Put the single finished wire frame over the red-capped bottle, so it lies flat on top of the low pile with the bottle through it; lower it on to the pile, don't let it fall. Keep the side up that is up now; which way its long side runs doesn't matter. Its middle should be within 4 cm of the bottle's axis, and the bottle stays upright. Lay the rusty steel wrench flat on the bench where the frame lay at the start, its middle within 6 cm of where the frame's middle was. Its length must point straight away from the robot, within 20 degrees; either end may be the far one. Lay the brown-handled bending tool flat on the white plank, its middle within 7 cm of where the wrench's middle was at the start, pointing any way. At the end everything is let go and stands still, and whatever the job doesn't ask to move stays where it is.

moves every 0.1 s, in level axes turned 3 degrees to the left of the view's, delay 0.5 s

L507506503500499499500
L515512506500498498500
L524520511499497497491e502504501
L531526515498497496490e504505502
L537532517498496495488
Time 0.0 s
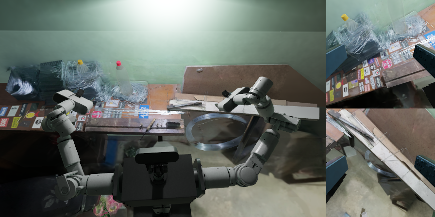C543 R600554343497582558581468550094e648536299 L402537352501563578586539467094e365538308

L543536519499494494491
L546538521498495494488
L546539521498495494490
L545539520498494494488
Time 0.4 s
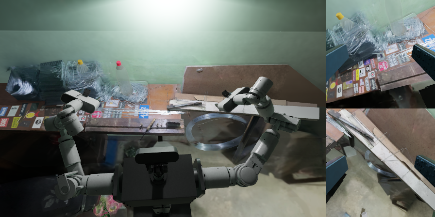C543 R600554343497582558581468550094e648536299 L409543356499564577589536471088e368540309

L546539520498495495490
L547538520498495494487
L547538520498494494490
L546538519498495494488
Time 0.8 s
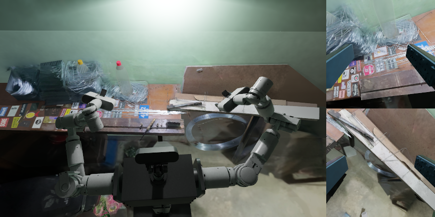C543 R600554343497582558581468550094e648536299 L427558365498565576594528478072e378547314

L546538519498495494491
L546538520498494494488
L547538519498495493490
L548539518498495493488
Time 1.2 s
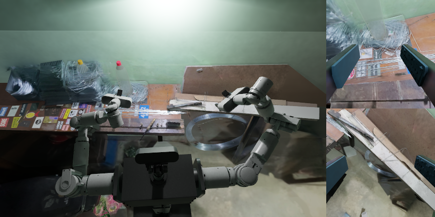C543 R600554343497582558581468550094e648536299 L446574374496568574597519487056e393556318

L548538519498494494490
L541541518498496495490
L535545516498497495493e533507489
L523544512498498496500e522508492
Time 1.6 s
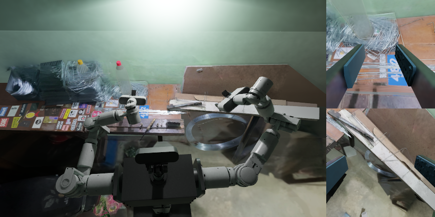C543 R600554343497582558581468550094e648536299 L465591384496570572599510496040e409562318

L513540509
L507529505
L504519501
L502510499
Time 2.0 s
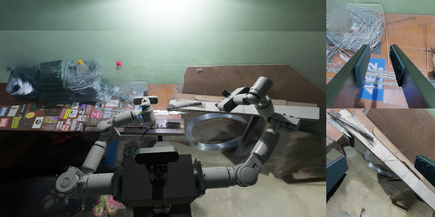C543 R600554343497582558581468550094e648536299 L483608394496572570600502504026e426568314

L503504498e500496501
L503502498e501495501
L503501498
L503501497
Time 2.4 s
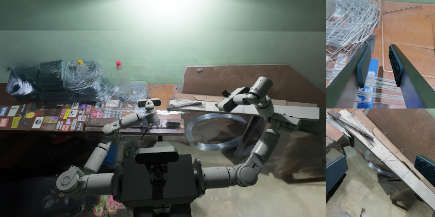C543 R600554343497582558581468550094e648536299 L486622398496572569600501506024e431572311

L503501497
L502501499
hold
hold
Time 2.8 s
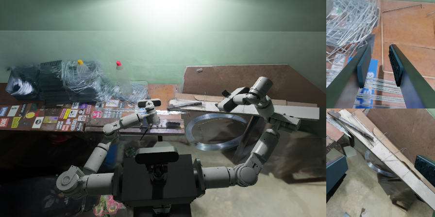C543 R600554343497582558581468550094e648536299 L487624399496572569600501506024e431572311

L501511504
L502522509500499500500
L502528509
L502531508
L501527505
L502521501e505503497
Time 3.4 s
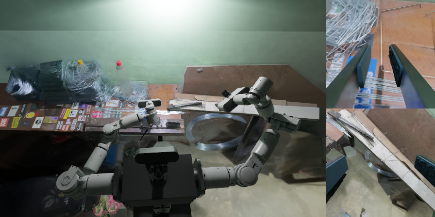C543 R600554343497582558581468550094e648536299 L487625399496572569600500505024e432572311

L501511500e502498500
L500503500
hold
hold
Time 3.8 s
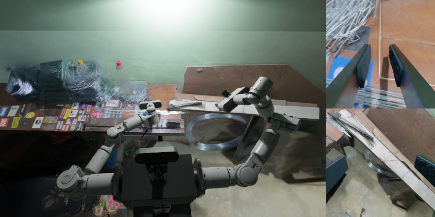C543 R600554343497582558581468550094e648536299 L488636402496573569600499507024e436577308

L500501500
L500502500
L499502500
L500503500
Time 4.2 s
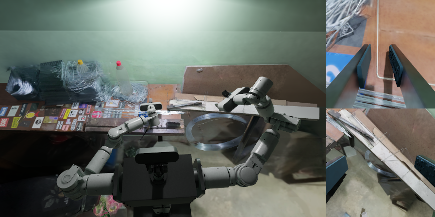C543 R600554343497582558581468550094e648536299 L489641402496573569600500506024e437577307

L500503500
L500502500e499495502
L499503500e498494503
L499502500
L500502500
L500503500
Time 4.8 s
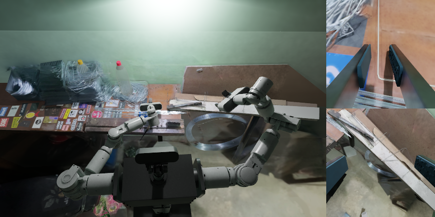C543 R600554343497582558581468550094e648536299 L488641403496573569600500506024e437578307

L500503500
L500500500
L500500500
L497500501
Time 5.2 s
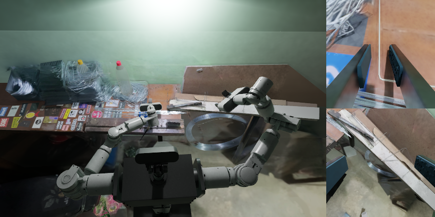C543 R600554343497582558581468550094e648536299 L488642403496572569600500506024e437577308

L499500500
hold
L500500500500500500476
L500500500500500500476
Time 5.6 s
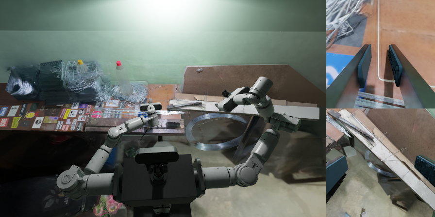C543 R600554343497582558581468550094e648536299 L488642403496572569600500506023e437577308

L500500500500499500487
hold
hold
hold
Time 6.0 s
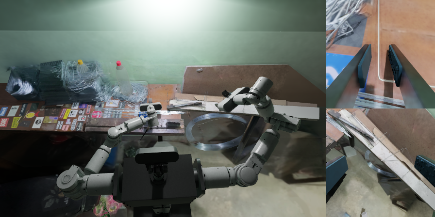C543 R600554343497582558581468550094e648536299 L488642403497572569600499505018e436576308

hold
hold
hold
hold
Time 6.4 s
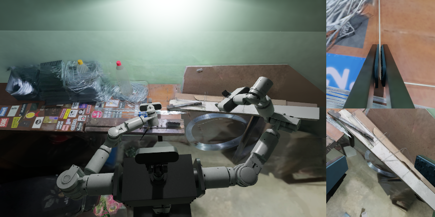C543 R600554343497582558581468550094e648536299 L488642403496572569600499507002e437576308

hold
L499492504
L497484508
L496476509
L497470508
L496459504
L495449501501501500498
L490443502502503500498e473462514
L483440503502505500498e466460514
L478439505502506500498
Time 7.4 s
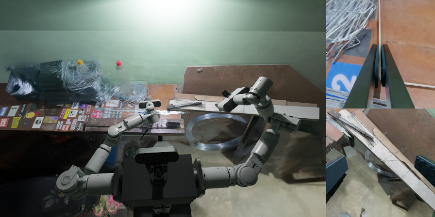C543 R600554343497582558581468550094e648536299 L486635406496573569600500507002e436572309

L477441506502506500498
L477441506502507500498
L477441506502507499498
L476441506502506499498
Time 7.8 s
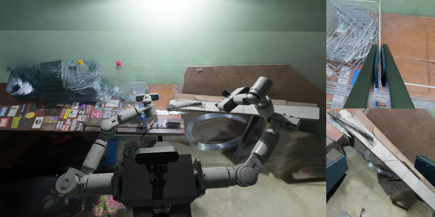C543 R600554343497582558581468550094e648536299 L483613406498572570600500503002e429559313

L477442505503506499498
L476442505503507499498
L474444506502507500498
L465452507501505499498
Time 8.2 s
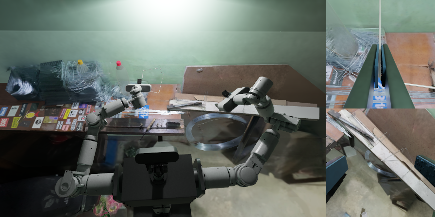C543 R600554343497582558581468550094e648536299 L473588409505570571600500493002e414545316

L456461508501504499498
L446478509
L441493510
L439499511
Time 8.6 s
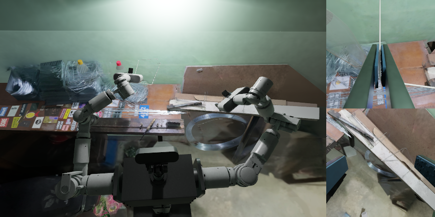C543 R600554343497582558581468550094e648536299 L464563410514567573598501481002e403534315

L441502510
L448503508
L458503507e479510497
L471501505
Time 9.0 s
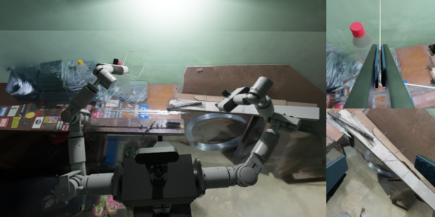C543 R600554343497582558581468550094e648536299 L443549414517566573597500477002e391529312

L482501503
L491501501
hold
hold
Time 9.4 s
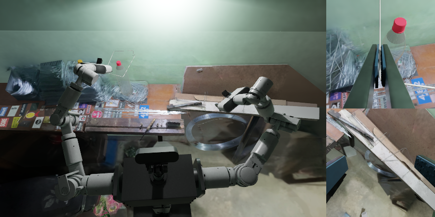C543 R600554343497582558581468550094e648536299 L419550418517567573597500476002e378532310

hold
hold
L501509500
L502519501498501500498
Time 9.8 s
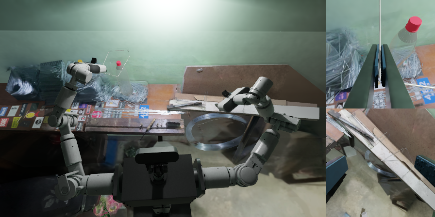C543 R600554343497582558581468550094e648536299 L412550419517567573597500477002e375534310

L502532501496501501498
L504541501496500501498
L503549501496500501498
L502553501496500501498
L502553501
L501552501
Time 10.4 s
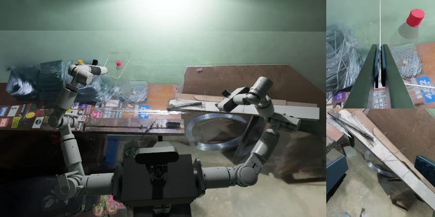C543 R600554343497582558581468550094e648536299 L413556419518568571597500476002e374537311

L499551501
L499551501
L499550501
L500551501
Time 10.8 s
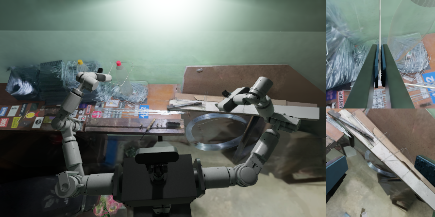C543 R600554343497582558581468550094e648536299 L415577420517572567597500476002e372547312

L500551501
L500550501
L500542500e503527496
L499534500e503523497
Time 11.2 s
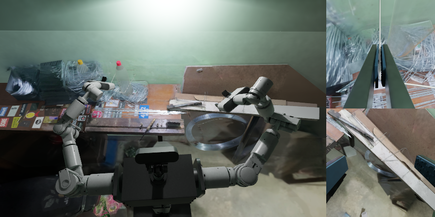C543 R600554343497582558581468550094e648536299 L415599420517572567597500476002e369560311

L500525500
L500518500
L500514500
L500512500
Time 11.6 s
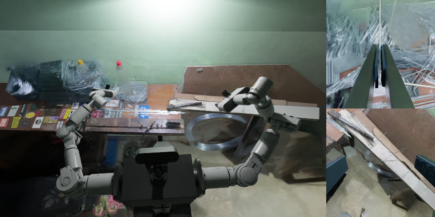C543 R600554343497582558581468550094e648536299 L415620421517572567597500476002e368571310

L501507500
hold
hold
hold
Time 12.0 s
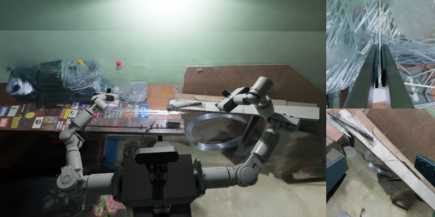C543 R600554343497582558581468550094e648536299 L415630421517572567597500475002e368577309

L500500500500500500520
L500500500500500500520
L500500500500500500512
hold
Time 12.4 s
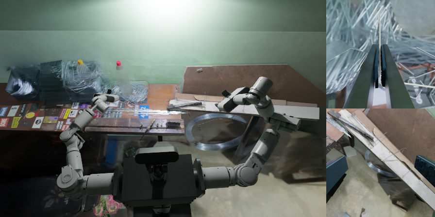C543 R600554343497582558581468550094e648536299 L415632421517572567597500476002e369579308

hold
hold
hold
hold
hold
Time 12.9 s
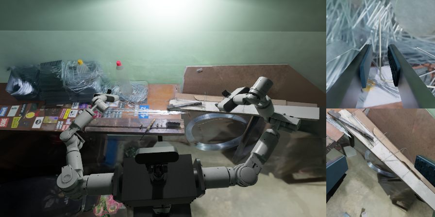C543 R600554343497582558581468550094e649537299 L415632421517572567597500476021e368578308

hold
R496505505500496501500 L499490497
R491511510500492503500 L499480494
R486520517500487505490e519519489 L497473489
R481526522500483506490e521526488 L495469486
R478531526499480508486 L493466478
R475535530499478509489 L490464471
R474538531499478509485 L486460463
R474537530499477509488 L484458456
R474536529499477509485 L483457455
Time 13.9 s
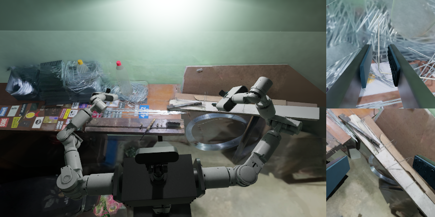C543 R596559348486581557575471560089e652541297 L414626418517572567597500475021e366576308

R472536529499477509489 L483457454
R472537530499477509486 L485463460
R472536529499477509489 L488468467
R473536527499479508487 L492477476e493497494
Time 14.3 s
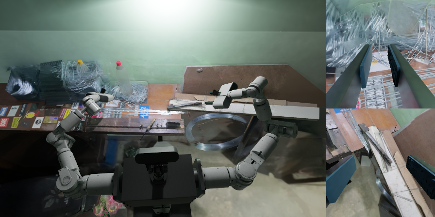C543 R584575362456578545550479584069e655559296 L410608403517572567597500475021e354570302

R475536524498481507490 L494485485e497501497
R477537517499487505494 L497493493
R479536510499494502500 L500498498
R487528506
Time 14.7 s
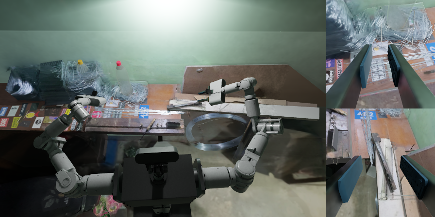C543 R573591376433570525518483597051e645571303 L404590385517572567597500476021e344564295

R493518503
R497509501
R499502500
hold
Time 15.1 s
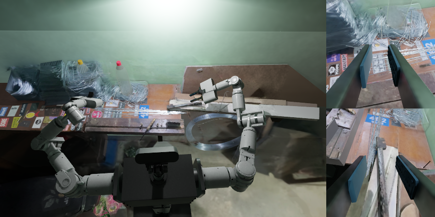C543 R563607385423564506496485599039e627570313 L402585379517572567597500476021e342563293

hold
hold
R496507501
R492514503
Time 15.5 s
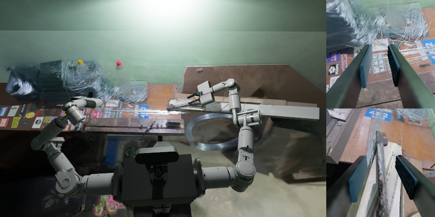C543 R561614386423564505495486599039e622571314 L402585379517572567597500476021e342563293

R489522504500499501500
R488526504
R490522503
R493518503499499500500e478485507
R495517503e480483507
R494514503
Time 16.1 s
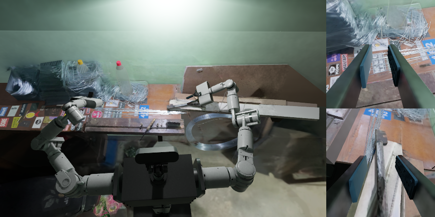C543 R558618387423564505494485599039e620572315 L402585379517572567597500476021e342563293

R497513503
R498513502
R499508502499499500462
R500503501499499500462
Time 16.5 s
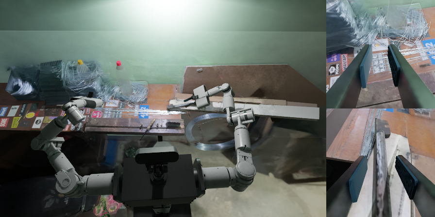C543 R555628388423563504494485599039e612569317 L402585379517572567597500476021e342563293

R500500500499499501474
R500500501500499501481
R500501500500499500481
R500500500499499500481
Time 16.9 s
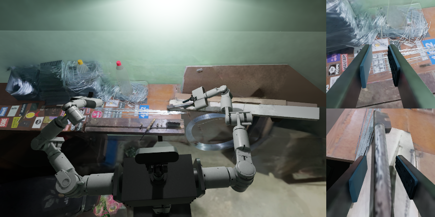C543 R554633389423564505494486599033e610570318 L402585379517572567597500476021e342563293

hold
hold
hold
hold
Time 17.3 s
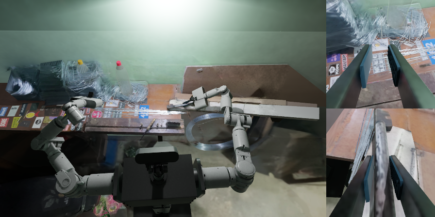C543 R554633389423563504494486599020e609571318 L402585379517572567597500476021e342563293

hold
R500490501
R500481500
R496476502500503500490
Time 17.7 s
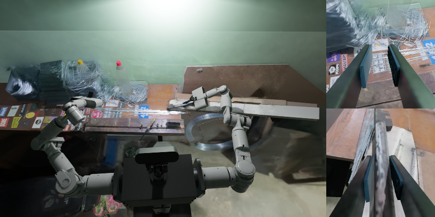C543 R554634389423564504494486599020e609570319 L402585379517572567597500476021e342563293

R493474505501507500490
R486481507501513500490e489589481
R480486508500517500490e482642474
R477487518502523499490e486680467
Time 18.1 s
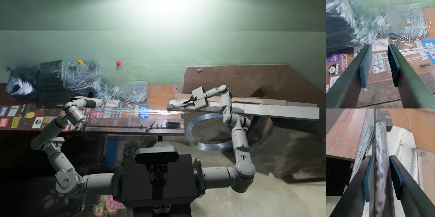C543 R554633389423564503493486599020e609570319 L402585379517572567597500476021e342563293

R480485529505530498490e502703461
R476480535507533497490e521717456
R465472537510533497490e543719454
R454467533511530498490e567711456
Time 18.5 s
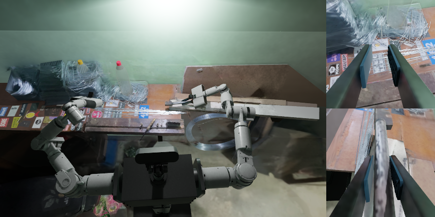C543 R549626389423563508502489599020e603551319 L402585379517572567597500476021e342563293

R454497503500520501490e603729470
R460515495495519501490e610759480
R457511497496518502490e600782483
R454512496496517502490e588799487
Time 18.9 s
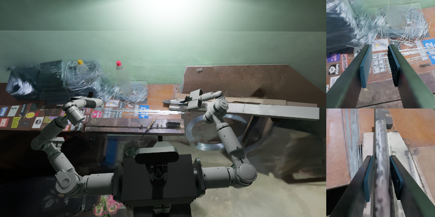C543 R546628396433566533535490593020e573552314 L402585379517572567597500476021e342563293

R454511497496518501490e575807490
R453509498497518502490e562808493
R453508499497517502490e548802496
R454507498498518502490e534788496
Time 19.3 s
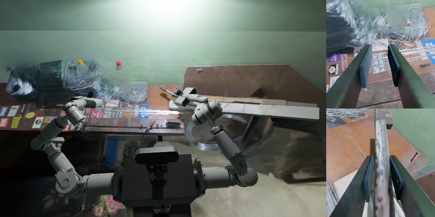C543 R535621407453563562569483570020e555533303 L402585379517572567597500476021e342563293

R453505499501521502490e519765496
R456504505505520498490e513750497
R454498514509521498490e505730497
R461502520511518500490e506719494
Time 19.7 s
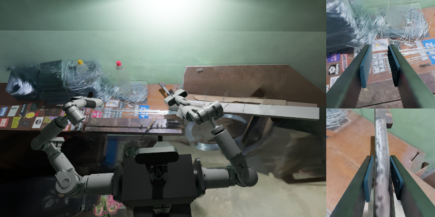C543 R525623411475565572588483545020e554528300 L402585379517572567597500476021e342563293

R475509523512515502490e504700489
R489514524510512503490e502683482
R504518526509511503490e498663475
R513516525507510503490e492641468
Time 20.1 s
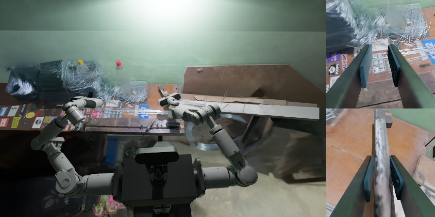C543 R517630409487572568594487532020e554534304 L402585379517572567597500476021e342563293

R523518523506510502490e486619463
R522517517504508501490e480594459
R508511507501503501490e474565458
R497500504e473552460
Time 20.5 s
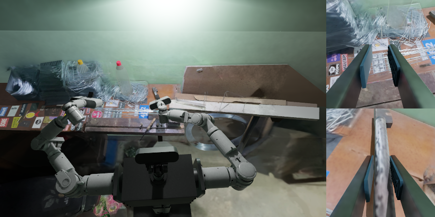C543 R503636408491569572595485526020e558552310 L402585379517572567597500476021e342563293

R497495504e475549462
R500500500500500500490
R500500500500500500490
R500494496
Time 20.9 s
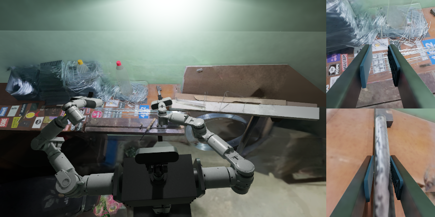C543 R510642415499565576597484515020e562571312 L402585379517572567597500476021e342563293

R498488502
R500487503
R497487505
R496491505
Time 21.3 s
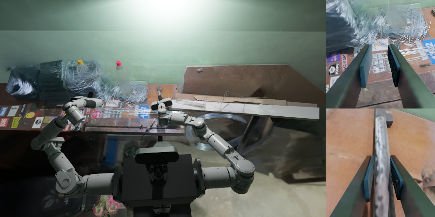C543 R511642413500565576597482515020e562570313 L402585379517572567597500476021e342563293

R496493504
R496492504
R496492505501500502516
R496492505501500502516
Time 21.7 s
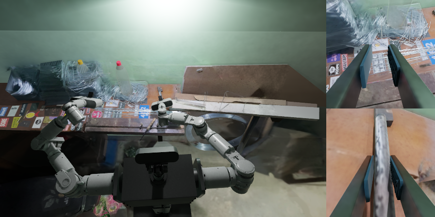C543 R512642412501567575597481515020e563568313 L402585379517572567597500476021e342563293

R497495503501500501511
R498498501
hold
hold
hold
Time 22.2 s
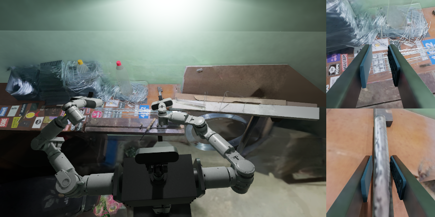C543 R512642412501567574598483514029e563568313 L402585379517572567597500476021e342563293

hold
hold
hold
R501494494
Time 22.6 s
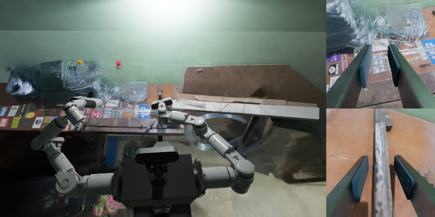C543 R511640413501566575598483514035e563568313 L402585379517572567597500476021e342563293

R503487488499500498500
R502473484498501500500
R500462482498502503500e510453505
R498460475496504507500e509443502
R497460469493507511500
R496465466490510515500
R495471463488511519500e518454496
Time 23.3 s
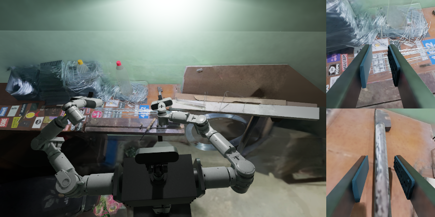C543 R511636409501567574597483514035e566563315 L402585379517572567597500476021e342563293

R494472461487511520500e518450492
R494471460487512519500
R489478454485513516500
R484486448483513513500e499468486
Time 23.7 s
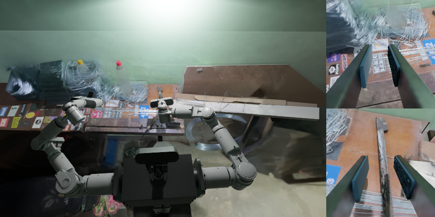C543 R509620396497573568600497507035e572544316 L402585379517572567597500476021e342563293

R478497444482513509500e482470481
R474502442481513506500
R476506448483511504500
R480506456485509502500e476491486
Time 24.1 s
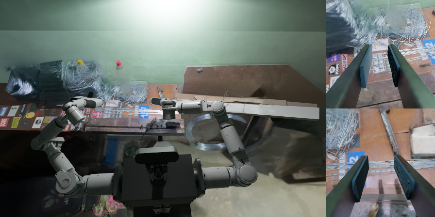C543 R506609378486584553595526485035e579527313 L402585379517572567597500476021e342563293

R486505469489506501500e479488485
R489502480494504502500
R495501490497501501500
R500500498
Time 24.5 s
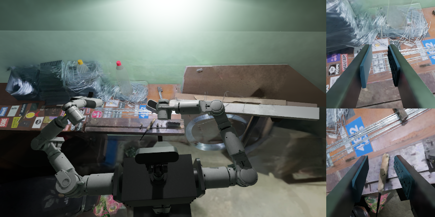C543 R497607354483593532586530459035e574519308 L402585379517572567597500476021e342563293

Re497497497
Re497496496
hold
hold
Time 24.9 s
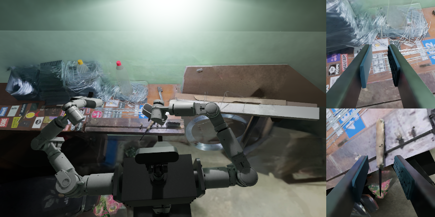C543 R491609342482596520582526448035e567517305 L402585379517572567597500476021e342563293

hold
hold
hold
R497508500
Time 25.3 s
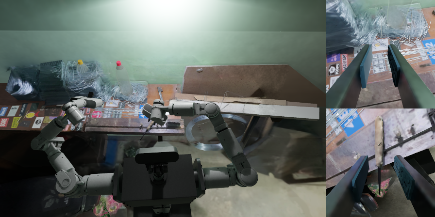C543 R491609341482597519582525448035e566516304 L402585379517572567597500476021e342563293

R495516501500501500500
R494523501e486506496
R493528501500502500500e483508496
R494524501
R495519501
R496517502
R496517501
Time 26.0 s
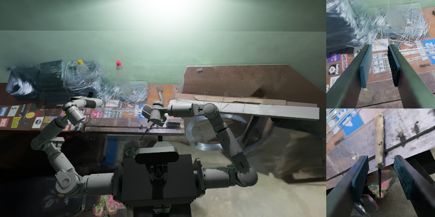C543 R490614342482597519581525447035e565518304 L402585379517572567597500476021e342563293

R497515501
R498513502
R498507501500500500466
R499502500500500500466
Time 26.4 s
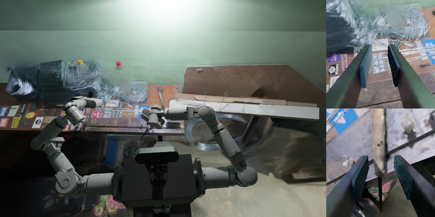C543 R487624342483597519581525446035e560522304 L402585379517572567597500476021e342563293

R500500500500500500477
R500500501500500500484
R499500500500500500484
R499499500500500500484
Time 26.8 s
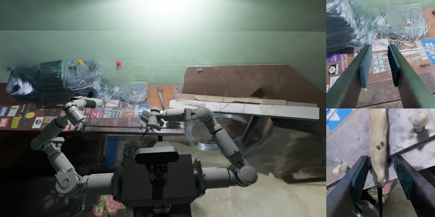C543 R486630343483597519581525446029e558526304 L402585379517572567597500476021e342563293

hold
hold
hold
hold
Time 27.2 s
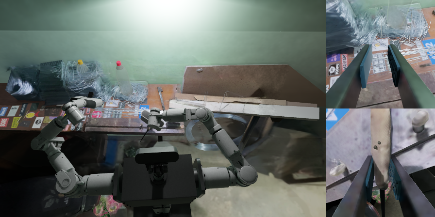C543 R486630343484597519580524445018e558527305 L402585379517572567597500476021e342563293

hold
R502491499501501501490
R504482498
R509473500501503502490
R513467501501505503490
R523471508501508502490
R531477515501512502490
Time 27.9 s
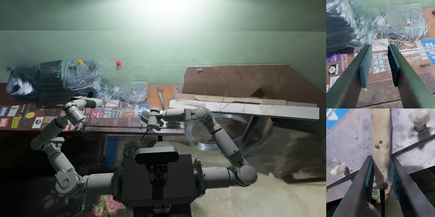C543 R486629343483597519580525445018e559526305 L402585379517572567597500476021e342563293

R541486525501516501490
R548494531500519499490e519487498
R551498532500519499490e517491500
R551499533500519499490
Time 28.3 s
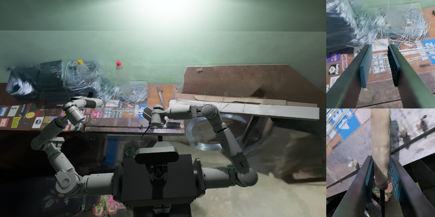C543 R490618343481596522576528441018e565517303 L402585379517572567597500476021e342563293

R551500534500520499490
R550501533499521499490
R550504534498521500490
R549506534498520500490
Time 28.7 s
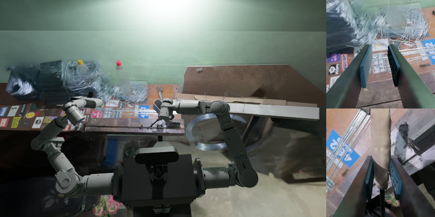C543 R509613353487596526559528425018e574511303 L402585379517572567597500476021e342563293

R549507535498521499490
R549508534498521500490
R543509529498518500490
R537509525498516500490
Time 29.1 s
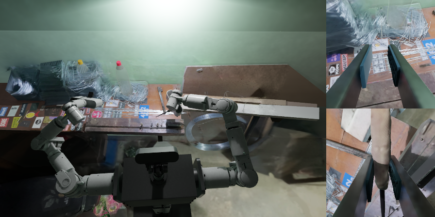C543 R530613369497596528534528410018e581511305 L402585379517572567597500476021e342563293

R525518517498511500490
R514527510499506500490
R506530506500503500490
R501529503
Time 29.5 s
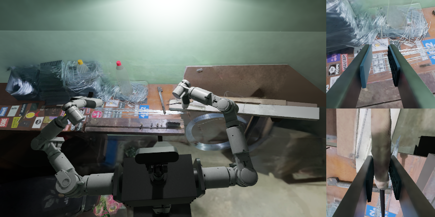C543 R552616384506597525504525403018e585519311 L402585379517572567597500476021e342563293

R500522500
R500515499
R500511500
R499510501
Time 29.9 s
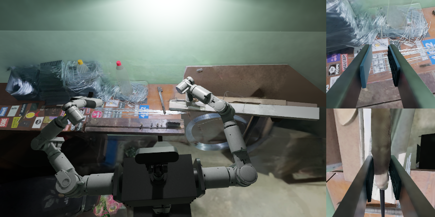C543 R562624391509597522490523403018e584529315 L402585379517572567597500476021e342563293

R500506500
hold
hold
hold
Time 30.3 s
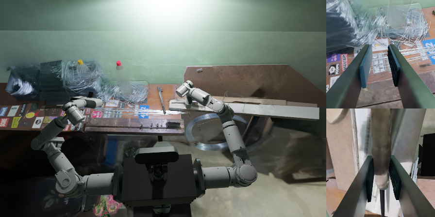C543 R562632392509597523489524403018e584534316 L402585379517572567597500476021e342563293

R500500500500500500516
R500500500500500500516
R500500500500500500511
hold
hold
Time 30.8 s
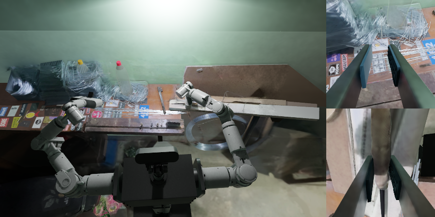C543 R562635392509597523489523403018e584535317 L402585379517572567597500476021e342563293

hold
R500492497
R499483495
R501475494
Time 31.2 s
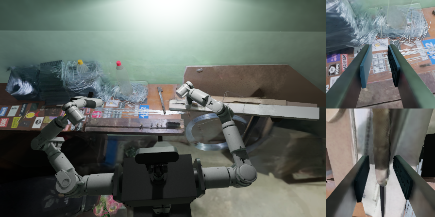C543 R562634393509597524490524404032e584535317 L402585379517572567597500476021e342563293

R503471493
R507467491
R510465488
R516460484
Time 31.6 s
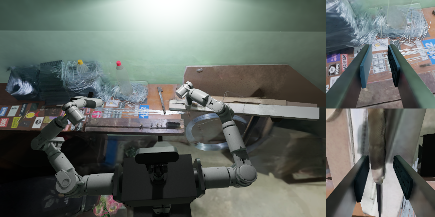C543 R561633391509597523490524403033e584533316 L402585379517572567597500476021e342563293

R521456481
R520460484
R517466487
R511476490
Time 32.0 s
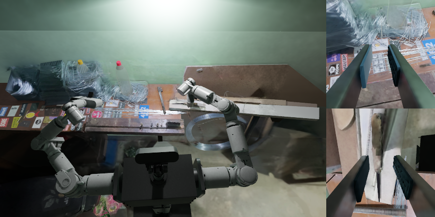C543 R564620387509597523490524403033e589522313 L402585379517572567597500476021e342563293

R507484494
R504492497
R501498499
hold
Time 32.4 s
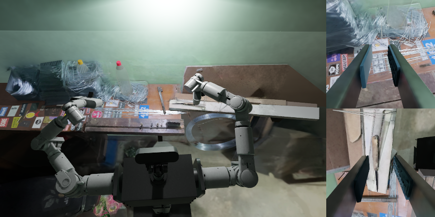C543 R572603380509597523490524403033e597509306 L402585379517572567597500476021e342563293

hold
hold
hold
hold
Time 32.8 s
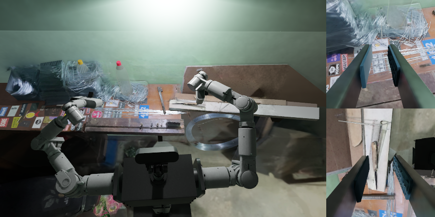C543 R574597377510597523489524404033e601504303 L402585379517572567597500476021e342563293

hold
hold
hold
hold
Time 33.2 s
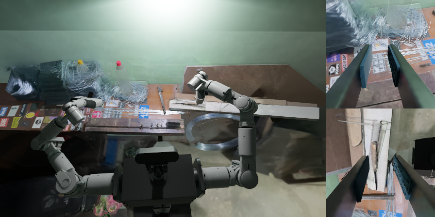C543 R574597377510597523489524403033e601504303 L402585379517572567597500476021e342563293

hold
hold
hold
hold
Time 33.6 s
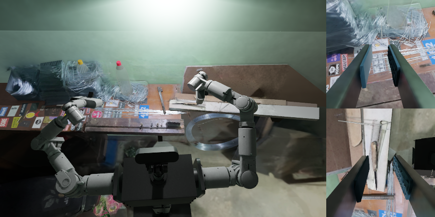C543 R574597377510597523489524403033e601504303 L402585379517572567597500476021e342563293

done
